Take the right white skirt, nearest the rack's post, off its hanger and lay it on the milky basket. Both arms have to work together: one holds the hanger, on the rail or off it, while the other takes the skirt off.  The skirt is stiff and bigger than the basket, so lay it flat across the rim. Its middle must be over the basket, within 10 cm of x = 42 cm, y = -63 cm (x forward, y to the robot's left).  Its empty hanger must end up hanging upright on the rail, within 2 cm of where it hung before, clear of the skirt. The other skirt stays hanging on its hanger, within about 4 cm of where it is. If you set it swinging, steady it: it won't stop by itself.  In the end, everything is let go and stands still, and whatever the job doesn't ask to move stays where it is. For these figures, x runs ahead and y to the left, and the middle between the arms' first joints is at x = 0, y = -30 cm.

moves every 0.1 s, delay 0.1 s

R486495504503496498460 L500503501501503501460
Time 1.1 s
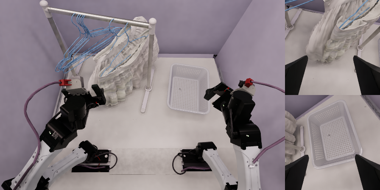C562 R591660341518541590587535467089 L451655340499524597598480506090

R472491507506492495460 L501506501502505502460
R464487509508490493467 L500508501503507503471
R467483512511494493494 L502504502505508502500
R473479515513498493500 L504501503507510502500
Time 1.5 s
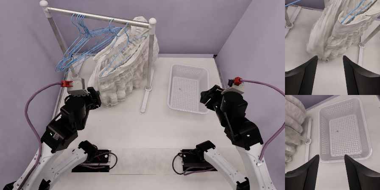C562 R578659341502537593594531486046 L450659340502525597598482502050

R476478516513500494500 L505499504507510502500
R473477516514498494500 L506499504507511502500
R472476516514497493500 L507498504508512502500
R472476514514496493500 L507498504508512502500
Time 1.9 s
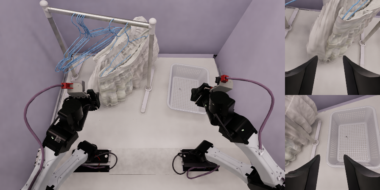C562 R568655344497530595596527495046 L450662341507524597599484497050

R469475514514495493500 L508498503508513503500
R467475514515494493500 L509497503509513503500
R468476513514493493500 L509497503509513503500
R465476513514492493500 L508497503509513503500
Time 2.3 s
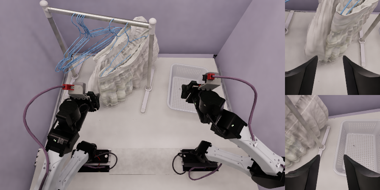C562 R556651348489520597598519507046 L450665341514522597598487488050

R464474513514491493500 L508496503509513503500
R464475512513491494500 L508495503509513503500
R462475511513490494500 L509496502509513503500
R460472510514488494500 L509496502510514503500
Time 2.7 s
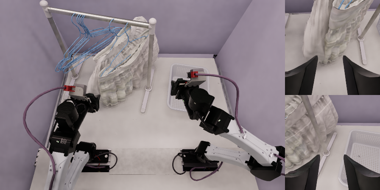C562 R544649352481513597598509518046 L450668342521520596597489480050

R460470508514487495500 L509496502510513503500
R458468509514486496500 L508496502510513504500
R457465509514486497500 L509496502510514504500
R458461509514487498500 L508495501510513504500
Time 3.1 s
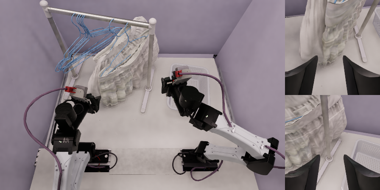C562 R532648355471508595596498529046 L451671342529517594595491472050

R458461511514487499500 L507497501510513504500
R459463513513488500500 L508496500511513504500
R462465514512490500500 L507496501510513505500
R474468509509493502500 L507494500509510504500
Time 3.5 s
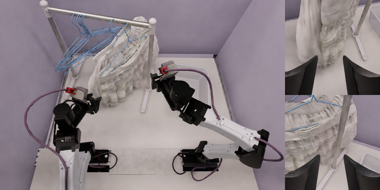C562 R519644360461503592591490539046 L451674343537514592593494463050

R481470509508495503500 L507491500508508504500
R486471510507497504500 L505492500507505503500
R486471512507497505500 L503494501505504502500
R488475512506498504500 L502495501505503502500
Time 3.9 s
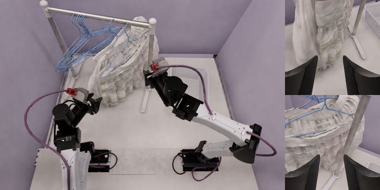C562 R510642363456501590589487544046 L452673343543512590590497457050

R492477511505499504500 L501495501504502502500
R494475509505499504500 L500495501504501502500
R495474508505499505500 L500495501504501502500
R496475508505499504500 L500495501504501502500
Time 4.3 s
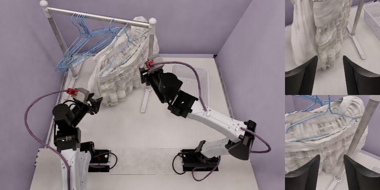C562 R507642366455501589588487545046 L453673343544511589590497457050

R496477508505500504500 L500495501504501502500
R497478508505500504500 L500495502504501502500
R499478506505500504500 L500495501504501502500
R501478504505500504500 L500496501503501501500
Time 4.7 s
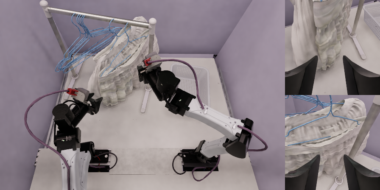C562 R505642367455501589588486545046 L453673343544511589590498456050

R503476502505500505500 L500497501
R503476502505500505500 L499497501
R503477502505500505500 L499497501
R503477502505500505500 L499498501
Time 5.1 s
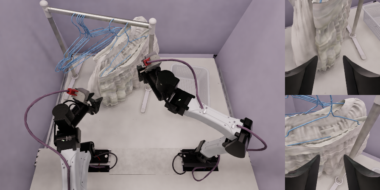C562 R505642368455501589588486545046 L453672343544510589590498456050

R503477502504500504500 L500498501
R503478502504500504500 L500498501
R503478502504500504500 L500498501
R503480502504500504500 L500498501
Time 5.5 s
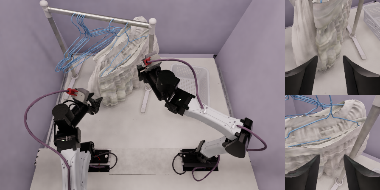C562 R505641368455500589588487545046 L453672343544510589590498456050

R503481502504500503500 L500498501
R503481502504500503500 L500498501
R503481502504500504500 L500498501
R503481502504500504500
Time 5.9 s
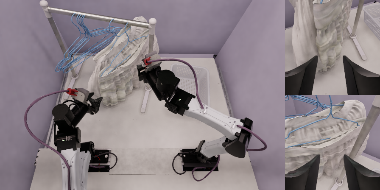C562 R505641368455500589588487545046 L453672343544509589590499456050

R503481502504500504500
R503481502504500504500
R503481502504500504500
R503482501504500503500
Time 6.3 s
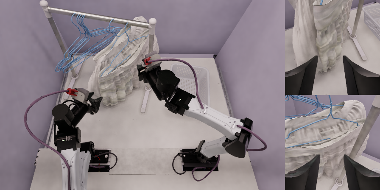C562 R505640368455499589589487545046 L453672343544509589590499456050

R502484500503500503500
R501490499
R501495499
R501497499
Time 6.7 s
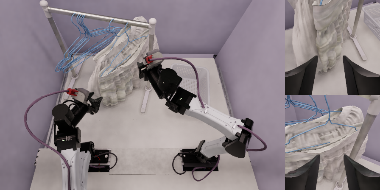C562 R505637368455496589589488544046 L453672343544509589589500455050

R501497499
R501497499
R501497499
R501497499
R501497499
R501497499
R501497500
R501497500
R501497499
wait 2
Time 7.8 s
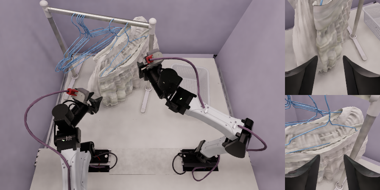C562 R505636368455495589589488544046 L453672343544509589590500456050

hold
R494499513 L497511503499501501500
R487498526 L494522505497503502500
R482499534 L492529507496504503500
R476507539499498498500 L494531507496506503500
R474512538498497497500 L496529507498508503500
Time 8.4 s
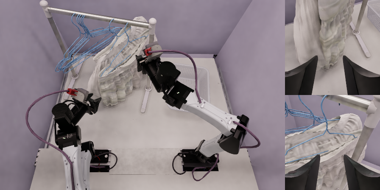C562 R502633377456493590590489543046 L449680346544515589590498456050

R475509535498497498500 L498525506499508503500
R476508536498497498500 L497525506499509504500
R476510534497498498500 L498523506500509504500
R477512533497498498500 L497523506500508504500
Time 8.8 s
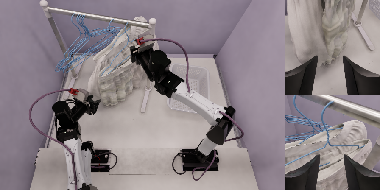C562 R496632387455492589589489544046 L447689348548519586588497452050

R483516524496498497500 L499516503501507503500
R485517520496498497500 L500511502501506503500
R487516517496498497500 L501507502502506503500
R487512517496499498500 L501509502501505502500
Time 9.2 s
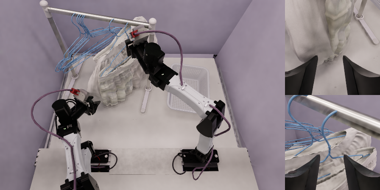C562 R491631396454491588589489545046 L445696349551522583585499448050

R488515516496499497500 L500511501500504502500
R490518514495499497500 L500509501500504501500
R491519512495499497500 L501506500501504501500
R492518512495499497500 L501505500501504501500
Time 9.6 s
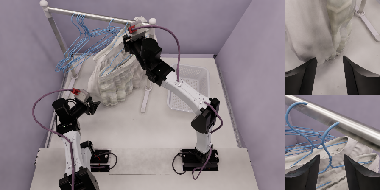C562 R488631400454491588588489545046 L445699350553524582584499446050

R492516511496499498500 L502505500500503501500
R492517511496499498500 L502505500500503501500
R492518509496500498500 L502504500
R493518507495500498500 L502503499
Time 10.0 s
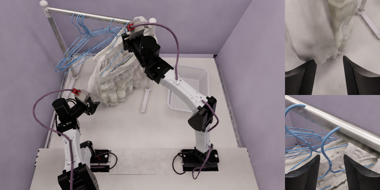C562 R487631402453491588588488546046 L444701351553524581583500445050

R495517505495500498500 L503501498
R496516503495500498500 L503499498
R497515503496500498500 L503499498
R497516503496500498500 L504499497
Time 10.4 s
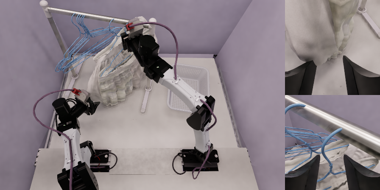C562 R486631403453492588588488546046 L444702351554525581583500445050

R496516503496500498500 L503499497
R496516503496500498500 L504499497
R496516503496500498500 L503499497
R496516503496500498500 L504499497
R496516503496500498500 L504499497
R497514503496500499500 L504499497
R498511502 L504499497
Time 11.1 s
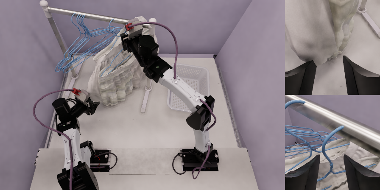C562 R486633403453494588588487546046 L444702351554525581583501445050

R499505501 L504499497
L503500498
L503501498
L502501498
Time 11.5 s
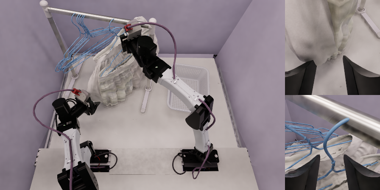C562 R485635404453496588588488546046 L444701351554524580583501444050

L502501498
L502501499
L501502499
L501502499
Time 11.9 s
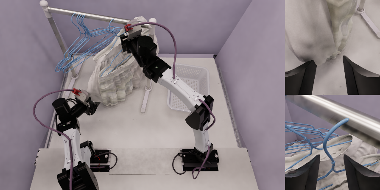C562 R485635404453496588588488546046 L444701351555524580583500444050

L501501499
L501500499
L501501499
L501501499
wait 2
R502499498 L512492506501504498500
R503498497 L522483513503507496500
R503498496 L526478516505508495500
R503498496 L526477523507507495500
R503499496 L520475528508504495500
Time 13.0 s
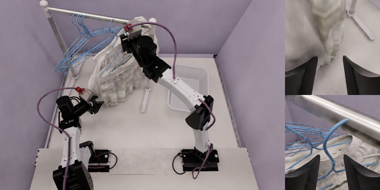C562 R485635403453496588588489546046 L451700352562522575577498436050

R503498496 L518476530509503496500
R503498496 L513477527508501497500
R503499496 L509476525509499497500
R503499496 L508474523510498498500
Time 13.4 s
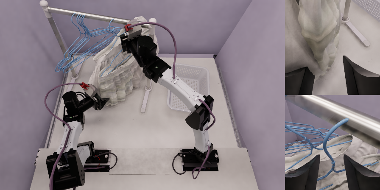C562 R485635403453496588588489546046 L458700358569518570572494431050

R503498496 L507476522510498498500
R503499496 L506480520508498498500
R503498496 L505481519508497498500
R503498496 L504482517507497498500
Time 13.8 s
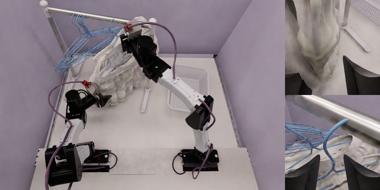C562 R485635403453496588588489546046 L460699361570514570571496430050

R503499496 L505483517507497498500
R503499496 L504485516506497498500
R503498496 L503486513505497499500
R503499496 L500486511504497499500
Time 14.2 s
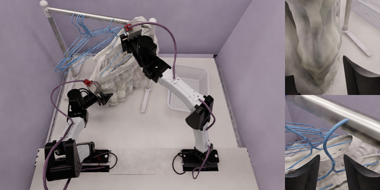C562 R485635403453496588588489546046 L462698364570511570571497429050

R503499496 L499486509504497499500
R503499496 L499487509503497499500
R503499496 L499487509503497499500
R503499496 L499488508503497499500
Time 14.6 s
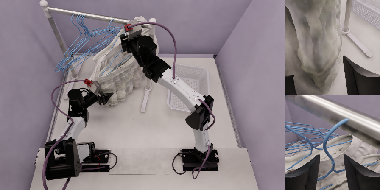C562 R485636404453496588588489546046 L462698364570510570571498430050

R503497496 L499488508503497499500
R503491495 L499488508503497500500
R504487495502500502500 L499489508503497500500
R504486495503500502500 L499489508502497500500
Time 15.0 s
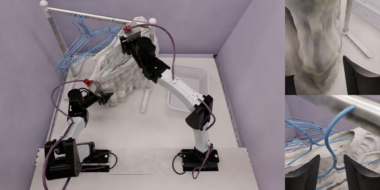C562 R485639404453499588588488547046 L462697364570509571571498430050

R504486495503500502500 L499489508502497499500
R503486495503499502500 L499489508502498499500
R503486495503499502500 L499489508502498500500
R503486495502500502500 L499489508503498500500
R504486496 L499489508503498500500
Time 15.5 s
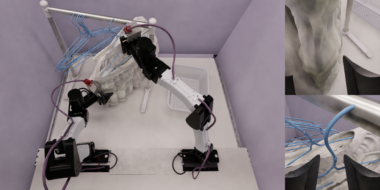C562 R485639404453498588588488547046 L462697364570510571571498430050

R504486496 L499489508502498499500
R503486495 L499489508502498499500
R503486495 L500488507503498500500
R503486495 L499488507503498500500
R503486495 L499488507503498500500
R503486495 L499488507503498500500
R503486495 L499488507503498500500
R503486496 L499488507503498500500
R502488496 L499488507503498500500
R501492497 L499488507503498499500
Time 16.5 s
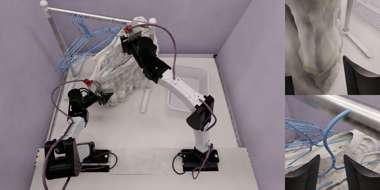C562 R486636403453497588588488546046 L462698364570510571571497430050

R500495498 L499488507503498499500
R500496499 L500490506502498500500
R500496499 L500492505
R500496499 L500492505
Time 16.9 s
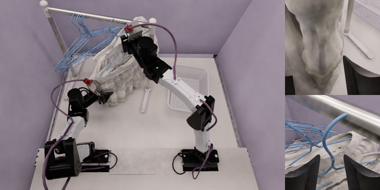C562 R486636403453497588588488546046 L462696365570509571572498430050

R500496499 L500494504
R500496499 L500495503
R500496499 L500495503
R501496500 L500496503
R501496500 L500496503
R501497500 L500496503
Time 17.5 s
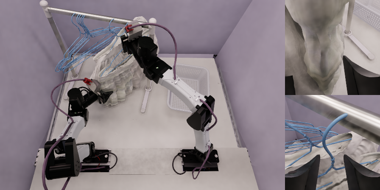C562 R486636403453496588588489546046 L462696366569508572572499431050

L500496503
L500496503
L500496502
L500498501
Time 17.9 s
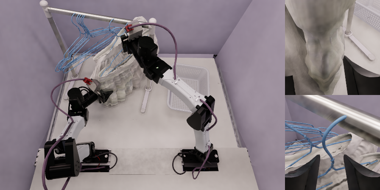C562 R486635403453496588588489546046 L462695366569508572572500431050

hold
hold
hold
R500499500501500500460 L500500500500501499460
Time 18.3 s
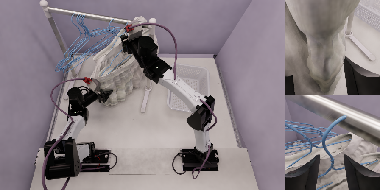C562 R486635403453496588588489546046 L462695366569508572573499431050

R500499500501500500460 L500499500500502499460
R500500500500500500467 L500499500500502499463
L500500500500502500483
L501499500501502500483
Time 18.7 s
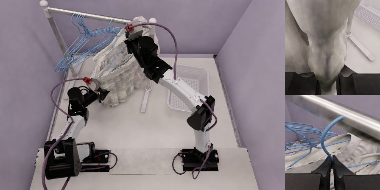C562 R486635403454496588588489546004 L462695366569508572572499431018

L501499500501502500484
hold
hold
hold
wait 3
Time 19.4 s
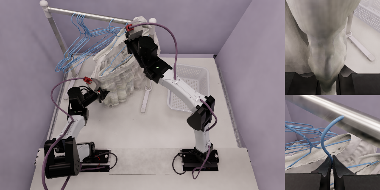C562 R486635403454496588588489546004 L462695367569508572572499431017

hold
hold
hold
hold
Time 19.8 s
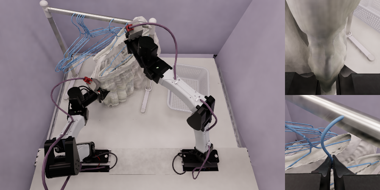C562 R486635403454496588588489546004 L462695367570508571572499430017

L501496500
R500500500 L502492501502500499490
L502488501502500498490
L503485502503500497490
L503481503504500497490
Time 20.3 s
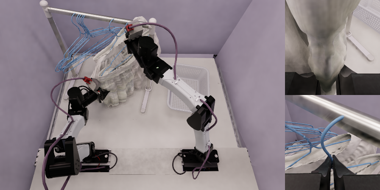C562 R486635403454496588588489546004 L462695366570508571571498430017

L503478504505500498490
L502478505506500499490
L502477505507500499490
L502478505507499499490
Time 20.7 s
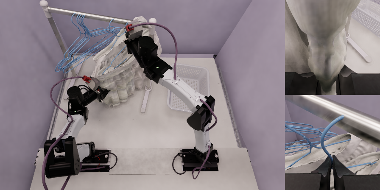C562 R486635403454496588588489546004 L463693367570507571571495430017

L503479504507499499490
L502476505508499499490
L503474506508499498490
L503473506509499499490
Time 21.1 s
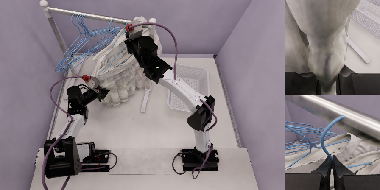C562 R486635403454496588588489546004 L463692367571506570571494430017

L502475505509499499490
L502477505509498500490
L502479504509498500490
L501480504508498500490
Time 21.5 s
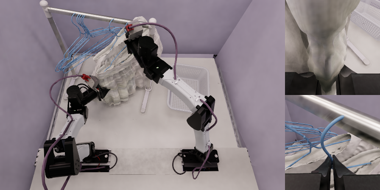C562 R486635403454496588588489546004 L463691367571505570570493429017

L501480505509498500490
L501479505509498500490
L501480505509498501490
L501480504508498501490
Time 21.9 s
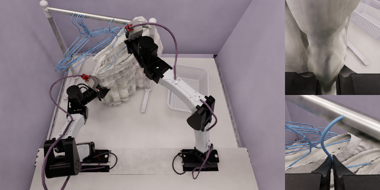C562 R486635403454496588588489546004 L463690367571505570570493429017

L501481504508498501490
L501481504508498500490
L500481504508498500490
L500482504508498501490
L500482504508498501490
L500481505508498501490
L500482505508498501490
L500482504508498500490
L500482504508498500490
L500482505508498501490
L500482505508498501490
L500483504508498501490
L500483504507498501490
L500483505507498501490
L500483505507498501490
L500483505507498501490
L500483504507498500490
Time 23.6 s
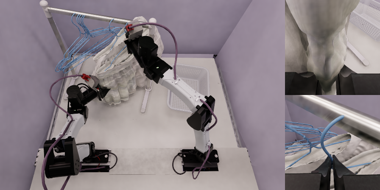C562 R486635403454496588588489546004 L464690367571504570570494429017

L500484504507498500490
L500485504507497500490
L500485504507497501490
L499486504506497501490
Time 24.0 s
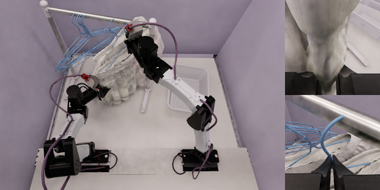C562 R486635403454496588588489546004 L464689367572504570570495429017

L498486504506497500490
L498486504506497500490
L498486504506497500490
L498487504506497501490
L498486504506497501490
L498486504506497500490
L498486504506497500490
L498486504506497500490
L498486504506497501490
L498487504506497501490
L498487504506497500490
L498488504505497500490
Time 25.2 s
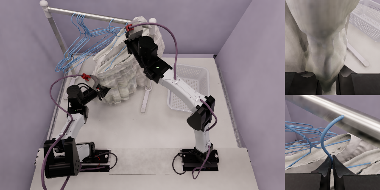C562 R486635403454496588588489546004 L464689367572503570570495428017

L498489504505497500490
L498490503504497500490
L498490503504497500490
L498490503504497500490
L498490503504497500490
L498490503504498500490
L499491503504498500490
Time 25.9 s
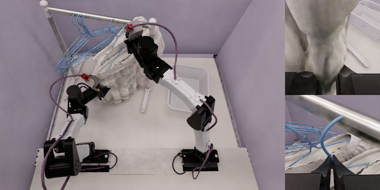C562 R486635403454496588588489546004 L464688367572502570570496429017

L499493502503499500490
L499495502
L500496501
L500496501
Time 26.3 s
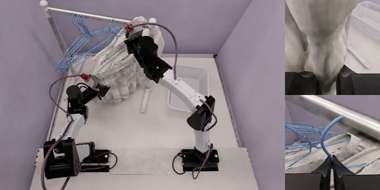C562 R486635403454496588588489546004 L464687368571501570570497429017

L499496501
L499496502
L500496501
L500496502
L499496502
L499496501
L500496501
L500496501
R500499500 L506496501
R500498500 L512496501
R500498500 L516496500
L514496500
L510497501
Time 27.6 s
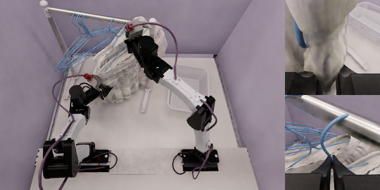C562 R487634403454495588588489546004 L469686367573501569569498427017

L503498503501497500490
L503500503501497501490
R500502501 L504500502501497501490
R499503501 L506500501
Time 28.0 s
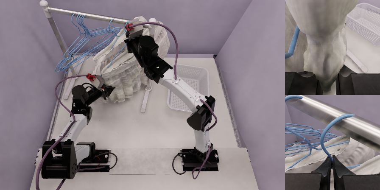C562 R487634403454495588588489546004 L471686367572500570570498428017

R499504501 L507500501
R499504501 L504500501
R499506501 L501501502
R499506501 L498501502
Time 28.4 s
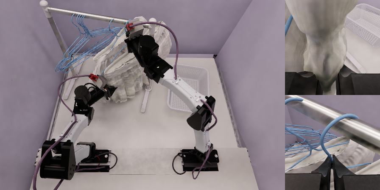C562 R487633403454495588588489546004 L474685367572500569569499428017

R498506501 L497501502
R499506501 L498501501
R498506501 L498501501
R498506501 L498501501
R498506501 L498501501
R499506501 L498501501
R499506501 L498501501
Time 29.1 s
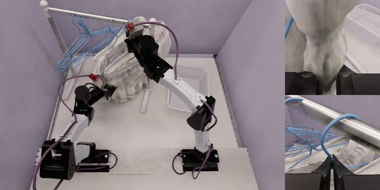C562 R487633403454495588588489546004 L473685367571500570570499429017

R499505501
R498506501
R499506501
R499505501
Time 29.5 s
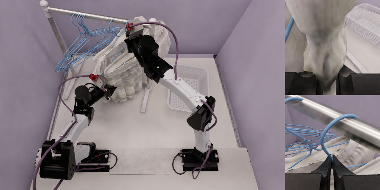C562 R487633403454495588588489546004 L473685368571500571571499429017

R498505501
R498505501
R498507501
R499508501
R499508501
R499508501
R498508501
R498508501
R498508501
R499508501
R499508501
R499508501
R499508501
R498508501
R498507500
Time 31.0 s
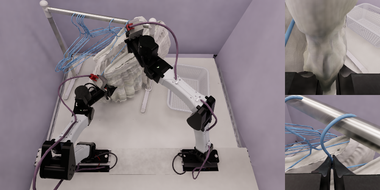C562 R487634403454495588588489546004 L473686368571500571571500429017

R499503500
R499503500
R500503500
R499503500
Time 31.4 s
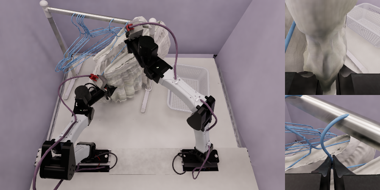C562 R487634403454495588588489546004 L473686368571501571571499429017

R500503500
R500503500
R500503501
R500503500
R499503500
R499503500
R499503500499500499540
R500503500499500499540
R500503500499500499539
R500503500499500499509
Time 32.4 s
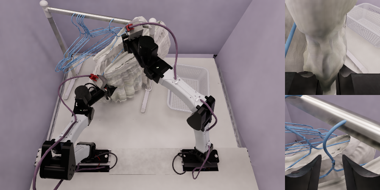C562 R487634403454495588588489546044 L473686368571501571571499429017

R500503500499500499505
R500503500
R500503500
R500503500
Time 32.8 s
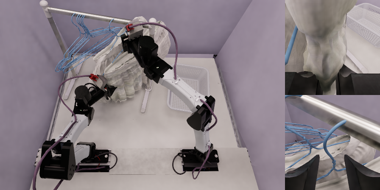C562 R487634403454495588588489546048 L473686368571501571571499429017

R505501490
R510499480
R515496471
R518483465502500502500
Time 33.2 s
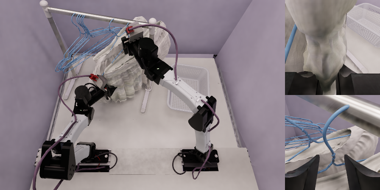C562 R488639401453500588588487546048 L473686368571501571571499429017

R519475459504500504500
R522477457504501505500
R523483456504502504500
R516488470503502503500
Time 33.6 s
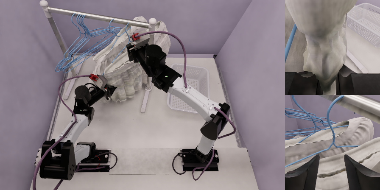C562 R494635388451500587587487548048 L473686368571501571571499429017

R517490472503503503500 L499497494498498500490
R520492473503504503500 L497493487496497501490
R525499468502504501500 L495491482494495502490
R530493468503504502500 L494491473490493503490
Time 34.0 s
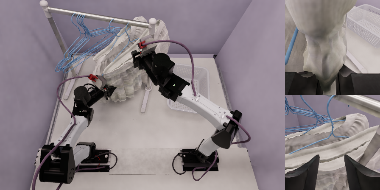C562 R500635377452499588587488547048 L472682365569499572572501431017

R535488472504506504500 L493493468487492505490
R537488476504507504500 L491494464484490506490
R526493485503506502500 L492497475486492506490
R527497488502506501500 L489499474486492506490
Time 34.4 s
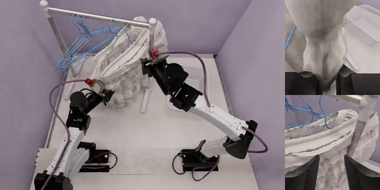C562 R510631369455495589589490544048 L471676355565503576576499435017

R531501491502507501500 L488503472486491507490
R539505489501508500500 L486502465485491508490
R532500493501508501500 L489501470488493507490
R535496494502508501500 L487495469491494506490
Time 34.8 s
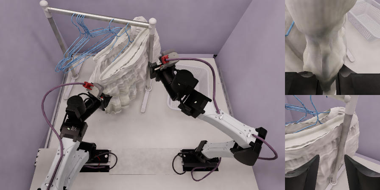C562 R519631364458493591591491541048 L469673346559513580581497441017

R538501496501509500500 L485495468491494506490
R544508496500511499500 L484496462489494506490
R535507498500509499500 L487497470491495505490
R535505497500509499500 L486496469491496505490
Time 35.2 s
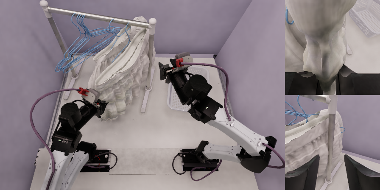C562 R530628361465490593594493535048 L465669335554517582584497446017

R537508497500509498500 L484497467491496504490
R542512496499510497500 L482495460490496504490
R533511497498508497500 L486495468492497503490
R534508496499508498500 L486495467492498502490
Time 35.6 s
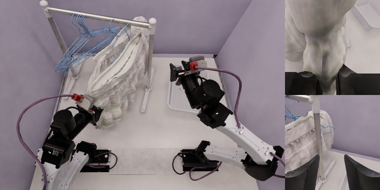C562 R544627358473486595596495527048 L461664324550522584586497449017

R534510497498508498500 L485497466491498502490
R540514496497509497500 L482496458490498502490
R530512498497507497500 L486496466492499501490
R530511497498506498500 L485495466491501499490
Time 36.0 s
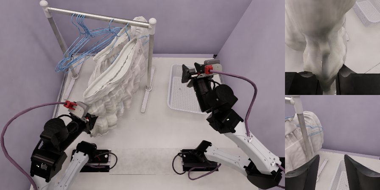C562 R555626356480485597598496519048 L458662315549526583586496450017

R529513497497506498500 L482497467489499498490
R535516497496506498500 L477495462488498498490
R524513498497504498500 L481496471491497498490
R524511497497503499500 L490497481491500496490
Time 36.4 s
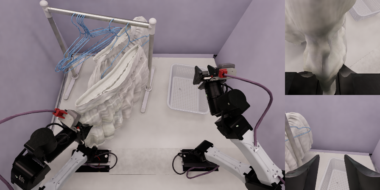C562 R570625353491483598600497508048 L453657303554527580584490447017

R523513497496502499500 L500499489490504494490
R531514497496504499500 L506496491489508491490
R522515500496502499500 L506493494492506492490
R519514499496500500500 L515491504492504491490
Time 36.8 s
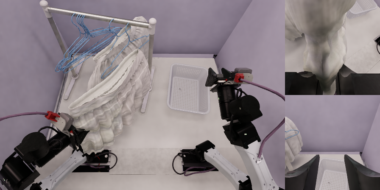C562 R580624350499480598600498501048 L454657299561528574579482441017

R520514500495499501500 L523490512491503491490
R530514499495502501500 L533488519491505489490
R519512500496499502500 L531489518493505491490
R499511503496494502500 L537491522493502491490
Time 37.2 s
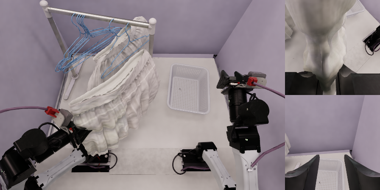C562 R593625347509480598600498490048 L458655300569527567573472437017

R486511508496490502500 L539491525493498491490
R488511509496492502500 L545491529493497490490
R493510508496495501500 L539492523494499492490
R496510508497497501500 L542493520494500492490
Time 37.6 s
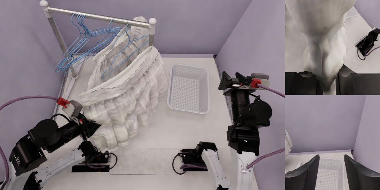C562 R592625346504481598600499496048 L467655306571526566570463439017

R498510508497498501500 L543493519495498491490
R499509508497499501500 L547495524495495490490
R499508507497499501500 L535496525495491492490
R500507507497500501500 L535498527495489492490
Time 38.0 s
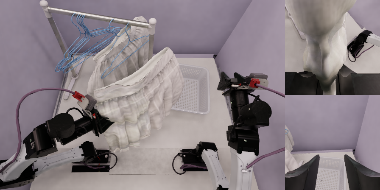C562 R591626347502481598600499498048 L479655309576526560564456438017

R500507507 L538497523495490491490
R500507507 L545499522495491490490
R500507507 L538499517496493492490
R500507507 L538502517496492491490
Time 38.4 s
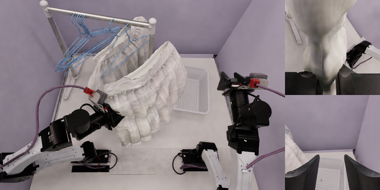C562 R591626347502481598600499498048 L490656315572525564566450445017

R501507507 L538502518496491490490
R501506507 L543502518495490488490
R501507507 L535501515496491490490
R501507507 L536504515495491490490
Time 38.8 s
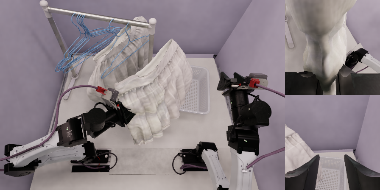C562 R591626347502481598600499498048 L500658319570523568566444451016

R501507507 L536505515495490488490
R501507507 L541505517495489486490
R501507507 L533503514496491488490
R502506507 L533505514496490488490
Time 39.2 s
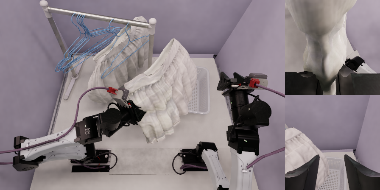C562 R591626347501481598600499499048 L513663323566522572565436459016

R502506506 L534508514495490488490
R502506505 L539508515495488485490
R502504503 L531507513496490488490
R501503503 L530511512496490487490
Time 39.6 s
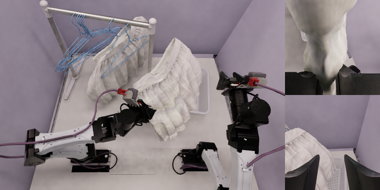C562 R591627348502483599600499498048 L522666326563520575563431466016

R501503503 L530512513496489486490
R501503503 L537514515495488484490
R501503503 L529513511496490487490
R501503503 L528515510496491487490
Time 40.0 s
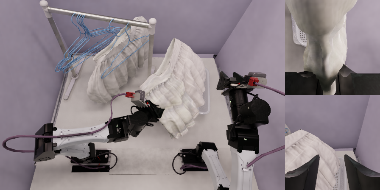C562 R591627348502483599600499498048 L534673330558518580559423474016

R501503502 L528513510496490484490
R501503502 L534516512496488482490
R501503502 L527515509496490486490
R501502502 L526516508496491485490
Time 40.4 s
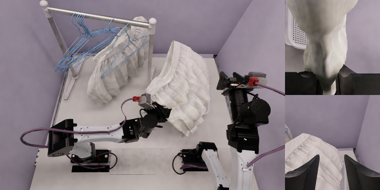C562 R591627348502483599600499498048 L543681332553515583553417481016

R501503502 L526510508496490482490
R501502502 L532512510496489479490
R501502502 L536520509496489479490
R501502502 L537520507496490478490
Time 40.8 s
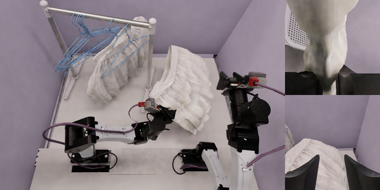C562 R591627348502483599600499498048 L549688335547512587545412487016

R501502502 L535517503497491478490
R501502502 L534520500497493477490
R501502502 L531523499497494478490
R501502502 L527523500496495479490
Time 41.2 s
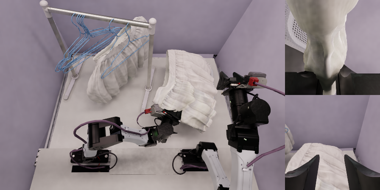C562 R591627348502483599600499498048 L559698337539505592527404493016

R500502502 L520515499497496484490
R500502502 L515513498497498486490
R501502501 L512512497498499488490
R501502501 L511514497498499489490
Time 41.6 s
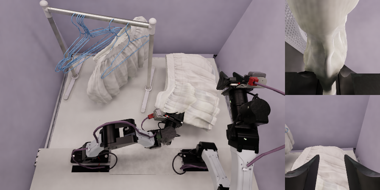C562 R591627348502483599600499498048 L563703337536502593516401496016

R501502501 L511514497498500490490
R500502502 L511512496498501491490
R500502502 L510511496498501493490
R500502501 L511511495498501494490
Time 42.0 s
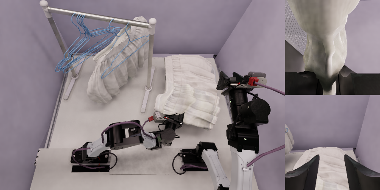C562 R591627348502483599600499498048 L564707338534499594507400497016

R500502501 L511511495498501494490
R500502501 L511513495498501495490
R500501501 L509512496498501496490
R501501501 L507509497498501498490
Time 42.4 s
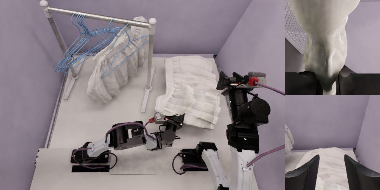C562 R591627348502483599600499498048 L565709337534498594502400498016

L506506498
R500501501 L506506498
L506506498
L506506498
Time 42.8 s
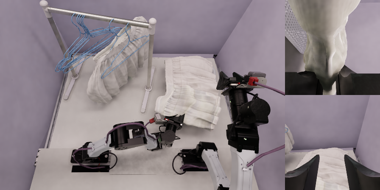C562 R591627348502483599600499498048 L565710337534498594500400498016

L506506498
L506506498
L506506498
L505508498
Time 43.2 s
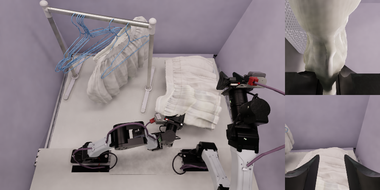C562 R591627348502484599600499498048 L566709337534498594498400498016

L503508498
L502507498
L501505499
L501506499
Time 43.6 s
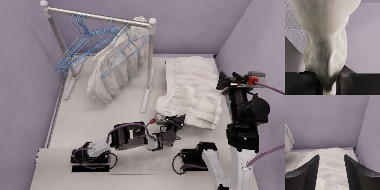C562 R591627348502484599600499498048 L566710337534498594498400499016

L501506499
L501505499
L501505499
L501506499
L501506499
L501506499
L501505499
L501506499
L501506499500500502540
L501505499500500502540
L501506499500500503540
L500510499500500505536
L500512499500500506532
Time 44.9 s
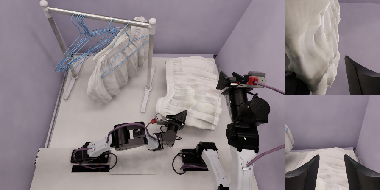C562 R591627348502484599600499498048 L567708337534497594495400499062

L499513499500500506521
L499515499500500507500
L499516500500500508500
L499517500500500509500
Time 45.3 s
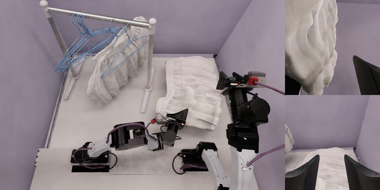C562 R591627348502484599600499498048 L567706337534496594492400498089

L499518500500500509500
L491519487500500509500
L483519474500500509500
L480521471500500510500
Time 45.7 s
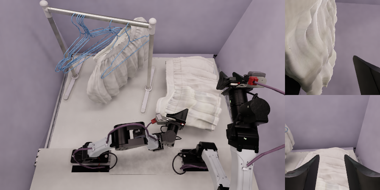C562 R591627348502484599600499498048 L567706335534495594491400498089

L474517468500500510500
L473507474500498508500
L471501478501497508500
L478499486501497507500
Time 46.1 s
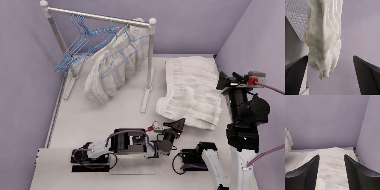C562 R591627348502484599600499498048 L562710324537497593494400500089

L474491485501497508500
L467486482501497509500
L470489485501498510500
L480494491502498509500
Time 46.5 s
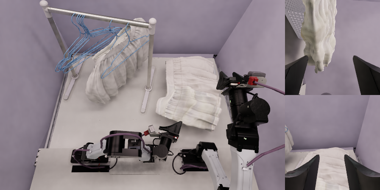C562 R591627348502484599600499498048 L556705318536497593491400500089

L489507501502498511500
L491518504502498514500
L492520504502498514500
L492520504502498514500
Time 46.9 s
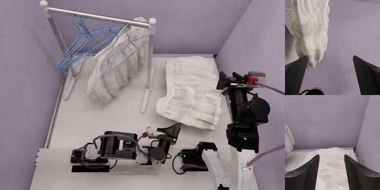C562 R591627348502484599600499498048 L554700315536496593487401500089

L492520504502498514500
L492520504502498514500
L493520504502499514500
L494518503502499513500
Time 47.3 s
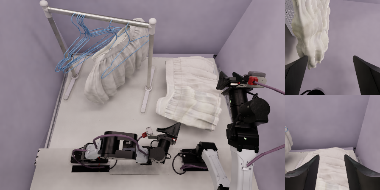C562 R591627348502484599600499498048 L554701316536496593489401500089

L495516503502499512500
L495515503502499511500
L495515503502499511500
L495515503502499511500
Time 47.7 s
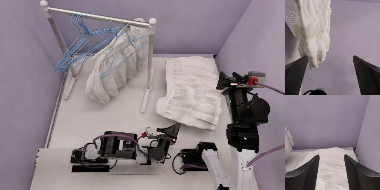C562 R591627348502484599600499498048 L553701316535496593490400500089

L495515503502499510500
L495515503501499510500
L495514503501499510500
L496515503501499510500
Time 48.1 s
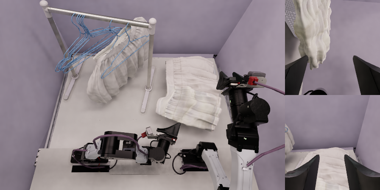C562 R591627348502484599600499498048 L553701316535496593491400499089

L496515503501499510500
L496514503501500509500
L496514503501500509500
L496514503501500509500
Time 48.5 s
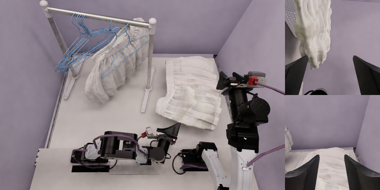C562 R591627348502484599600499498048 L553701316535496593492400499089

L496514503501500509500
L496514503501500509500
L497512503501500508500
L498507502501500506500
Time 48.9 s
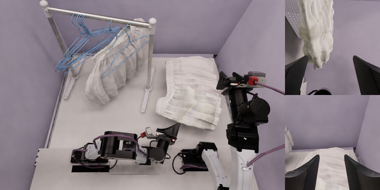C562 R591627348502484599600499498048 L552704316535498593496400499089

L499503502501500503500
hold
hold
hold
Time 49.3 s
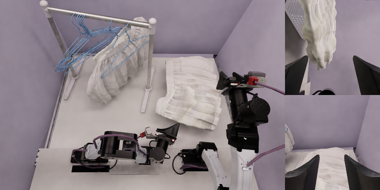C562 R591627348502484599600499498048 L552705316535498594498400499089

hold
hold
hold
hold
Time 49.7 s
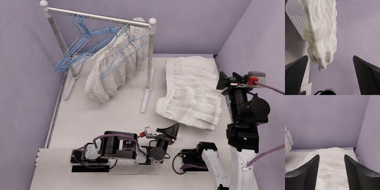C562 R591627348502484599600499498048 L552705316535499594500400498089

hold
hold
hold
hold
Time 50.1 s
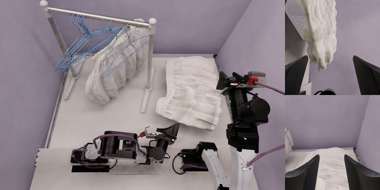C562 R591627348502484599600499498048 L552705316535498593500400498089

hold
hold
hold
hold
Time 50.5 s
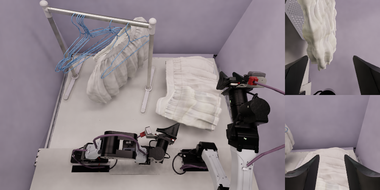C562 R591627348502484599600499498048 L552705316535498593499400498089

hold
hold
hold
hold
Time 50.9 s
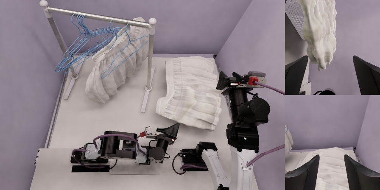C562 R591627348502484599600499498048 L552705316535498593499400498089

hold
hold
hold
hold
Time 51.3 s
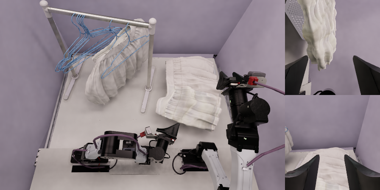C562 R591627348502484599600499498048 L552705316535498593499400498089

hold
hold
hold
hold
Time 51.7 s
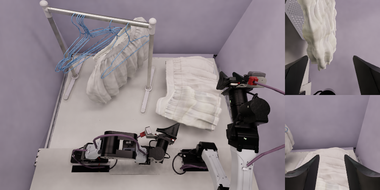C562 R591627348502484599600499498048 L552705316535498593499400498089

hold
hold
hold
hold
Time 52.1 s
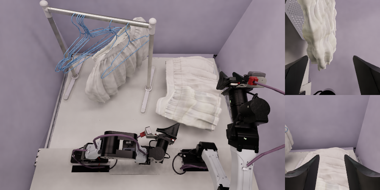C562 R591627348502484599600499498048 L552705316535498593499400498089

hold
hold
hold
hold
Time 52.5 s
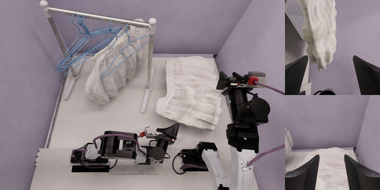C562 R591627348502484599600499498048 L552705316535498593499400498089

hold
hold
hold
hold
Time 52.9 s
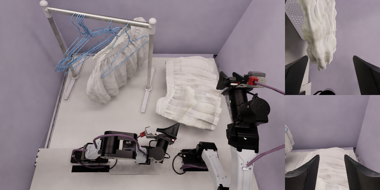C562 R591627348502484599600499498048 L552705316535498593499400498089

hold
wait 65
L486500502501502506500
L471500505502504511500
L463498506503505513500
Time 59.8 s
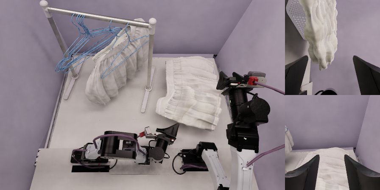C562 R591627348502484599600499498048 L550707316536499593504400498089

L462487508504506512500
L464486507505508512500
L466493506505508514500
L465495507506508516500
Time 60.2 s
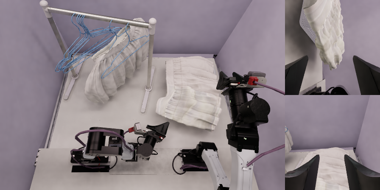C562 R591627348502484599600499498048 L534707319541503591519402494089

L465496507507508518500
L470497506506508516500
L470498509507508518500
L469500511509509520500
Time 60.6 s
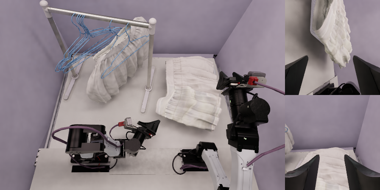C562 R591627348502484599600499498048 L524706322545505589531406490089

L469504516510510524500
L472504519511511525500
L479505521512512526500
L482509522512513528500
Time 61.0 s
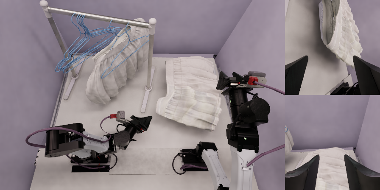C562 R591627348502484599600499498048 L512705329548507587547414481089

L482512523513513529500
L481511524513513529500
L478510523514513527500
L477509523514513526500
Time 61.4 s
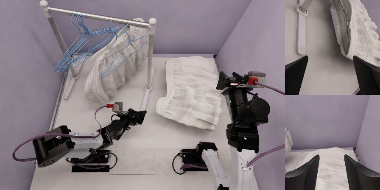C562 R591627348502484599600499498048 L503708339550512585566431471089

L485505514511512519500
L486503513512511518500
L483501514513511517500
L482498516513509514500
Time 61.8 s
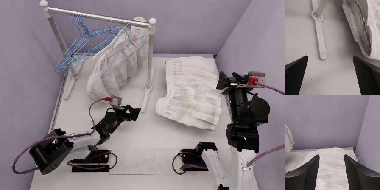C562 R591627348502484599600499498048 L495713346553518583577448462089

L477498519513508515500
L478498517514509516500
L478498517513508515500
L476499518514508515500
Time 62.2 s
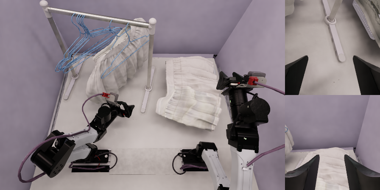C562 R591627348502484599600499498048 L485715353552520583583464457089

L475499517514508516500
L474497518514508515500
L472493518516508515500
L472492518517508515500
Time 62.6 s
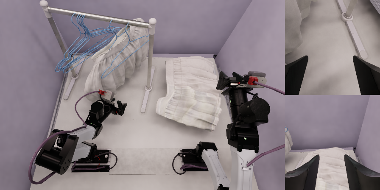C562 R591627348502484599600499498048 L474719358550524583586479454089

L472491518518508515500
L484486515516508511500
L489482513514505507500
L490478513513502504500
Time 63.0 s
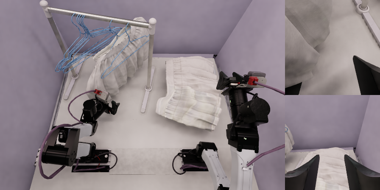C562 R591627348502484599600499498048 L464723361550527583587492451089

L486478515512498502500
L484478516511496501500
L491479513510498501500
L492480512510499501500
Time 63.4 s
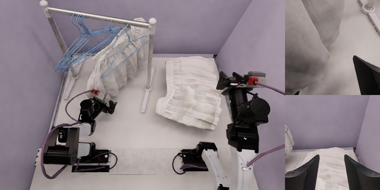C562 R591627348502484599600499498048 L459722362547525585588495453089

L493480512509499501500
L493480512509499501500
L493480512509498501500
L493480512509498501500
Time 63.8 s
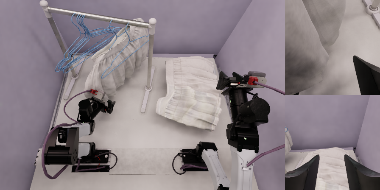C562 R591627348502484599600499498048 L457722363544525586589495455089

L494480512509499501500
L493480512509498501500
L492480512509498501500
L494480511509499501500
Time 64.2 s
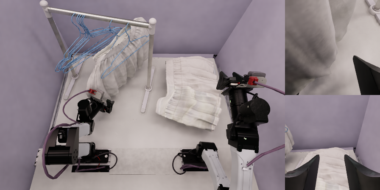C562 R591627348502484599600499498048 L455722363542525587590495457089

L496480511509500501500
L499480510509501501500
L500480510509501501500
L500480510509501501500
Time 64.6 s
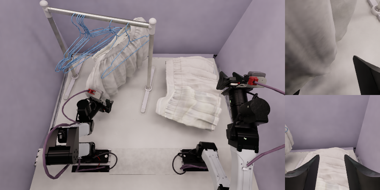C562 R591627348502484599600499498048 L454722364541525588591495458089

L500480510509501501500
L500480510509501501500
L500480510509501501500
L500480510509501501500
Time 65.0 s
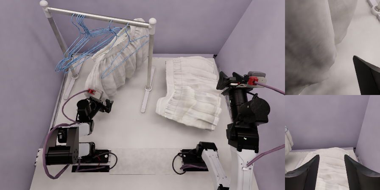C562 R591627348502484599600499498048 L454722364541525588591496458089

L500481510508501501500
L500484509507500501500
L500489506505500500500
L500494503
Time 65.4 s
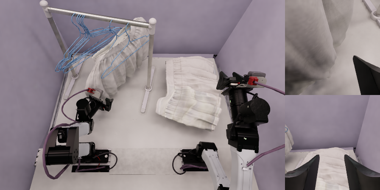C562 R591627348502484599600499498048 L454719366542521588591498458089

L500496502
L500498501
hold
hold
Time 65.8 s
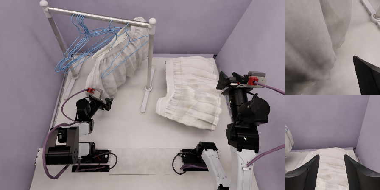C562 R591627348502484599600499498048 L454717366542518589591500458089

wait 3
L501501500
L502501500
L503500500500501500500
L503500499
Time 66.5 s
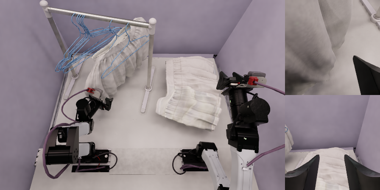C562 R591627348502484599600499498048 L454717366542518589591500458089

L504500499
L505500499
L506500499500502500500
L506500499
L507500498
L507500498
L507500498499502500500
L506500498
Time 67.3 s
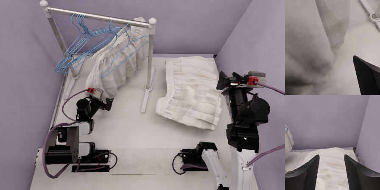C562 R591627348502484599600499498048 L455717366543518588590500456089

L506500498
L507500498499502500500
L506500498
L506500498
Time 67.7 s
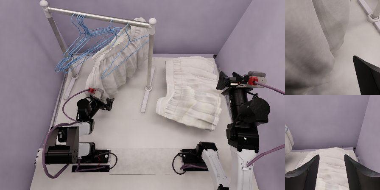C562 R591627348502484599600499498048 L456717366544518588590500456089

L506500498499502500500
L507500498
L506500498
L507500498499502500500
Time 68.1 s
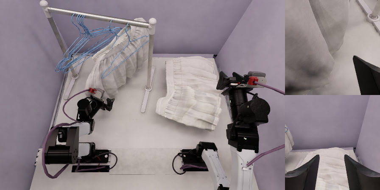C562 R591627348502484599600499498048 L456717366545518588589500455089

L507500498
L507500498499502500500
L507501498
L506500498
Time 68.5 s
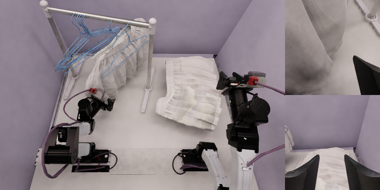C562 R591627348502484599600499498048 L458717366546518587589500454089

L506500498499502500500
L506500498
L506500498
L507501498499502500500
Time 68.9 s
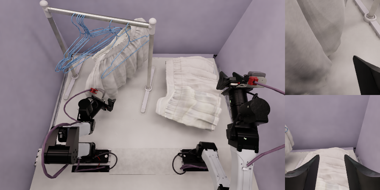C562 R591627348502484599600499498048 L458717365546518587588500453089

L509501497499503500500
L511500497499504500500
L517501495499506500500
L522501493499508500500
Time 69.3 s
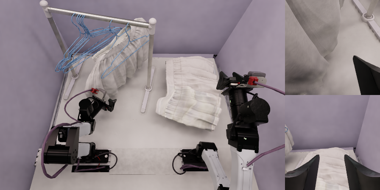C562 R591627348502484599600499498048 L460717365548518586587500451089

L525500485499510500500
L524500479499511500500
L521501476499511500500
L511503475499508501500
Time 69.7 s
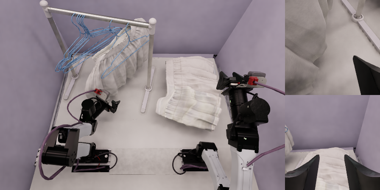C562 R591627348502484599600499498048 L466715363555516582583500444089

L502510475496505501500
L497513476495503502500
L496512479495502502500
L494514482494501502500
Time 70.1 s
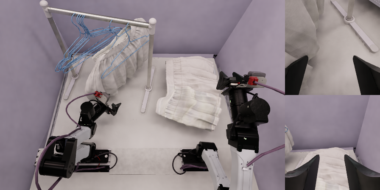C562 R591627348502484599600499498048 L468713358559514579580502440089

L494516483494501502500
L494517483493501501500
L494517482493501501500
L496516484494502501500
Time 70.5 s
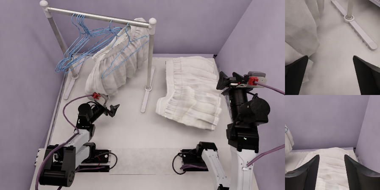C562 R591627348502484599600499498048 L466712356559514579580502440089

L498516487494502501500
L500518489494502501500
L501518490493501501500
L501517491494501501500
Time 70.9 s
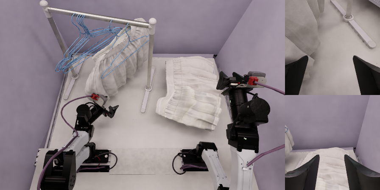C562 R591627348502484599600499498048 L465712354560513579579502439089

L500517491494500501500
L500516492495500501500
L500516492495500501500
L500515492495500501500
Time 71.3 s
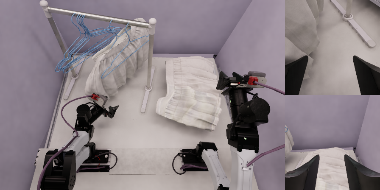C562 R591627348502484599600499498048 L465712354560514579579501439089

L500515492495500501500
L500515492495500501500
L500515492495500501500
L500515492495500501500
L500513493496500501500
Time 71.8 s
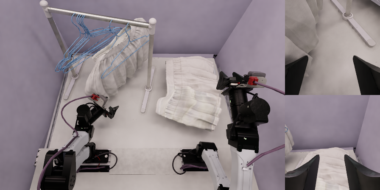C562 R591627348502484599600499498048 L465714353560516578579500439089

L500507496
L500503499
hold
hold
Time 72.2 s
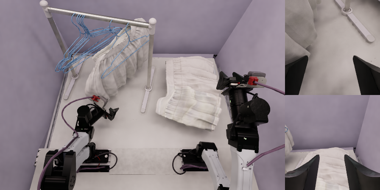C562 R591627348502484599600499498048 L465716352560518578579499439089

hold
hold
hold
hold
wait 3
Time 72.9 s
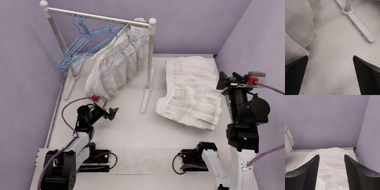C562 R591627348502484599600499498048 L465716352560518578580499440089

hold
hold
hold
hold
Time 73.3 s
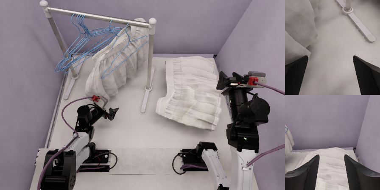C562 R591627348502484599600499498048 L465716352559518578580499440089

hold
hold
hold
hold
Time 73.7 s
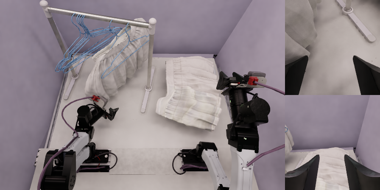C562 R591627348502484599600499498048 L465716352559518578580499440089

hold
hold
hold
hold
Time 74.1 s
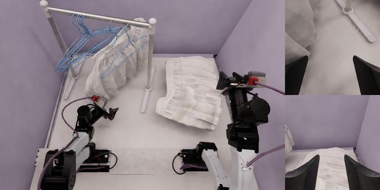C562 R591627348502484599600499498048 L465716352559518578580499440089

hold
hold
hold
hold
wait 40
done
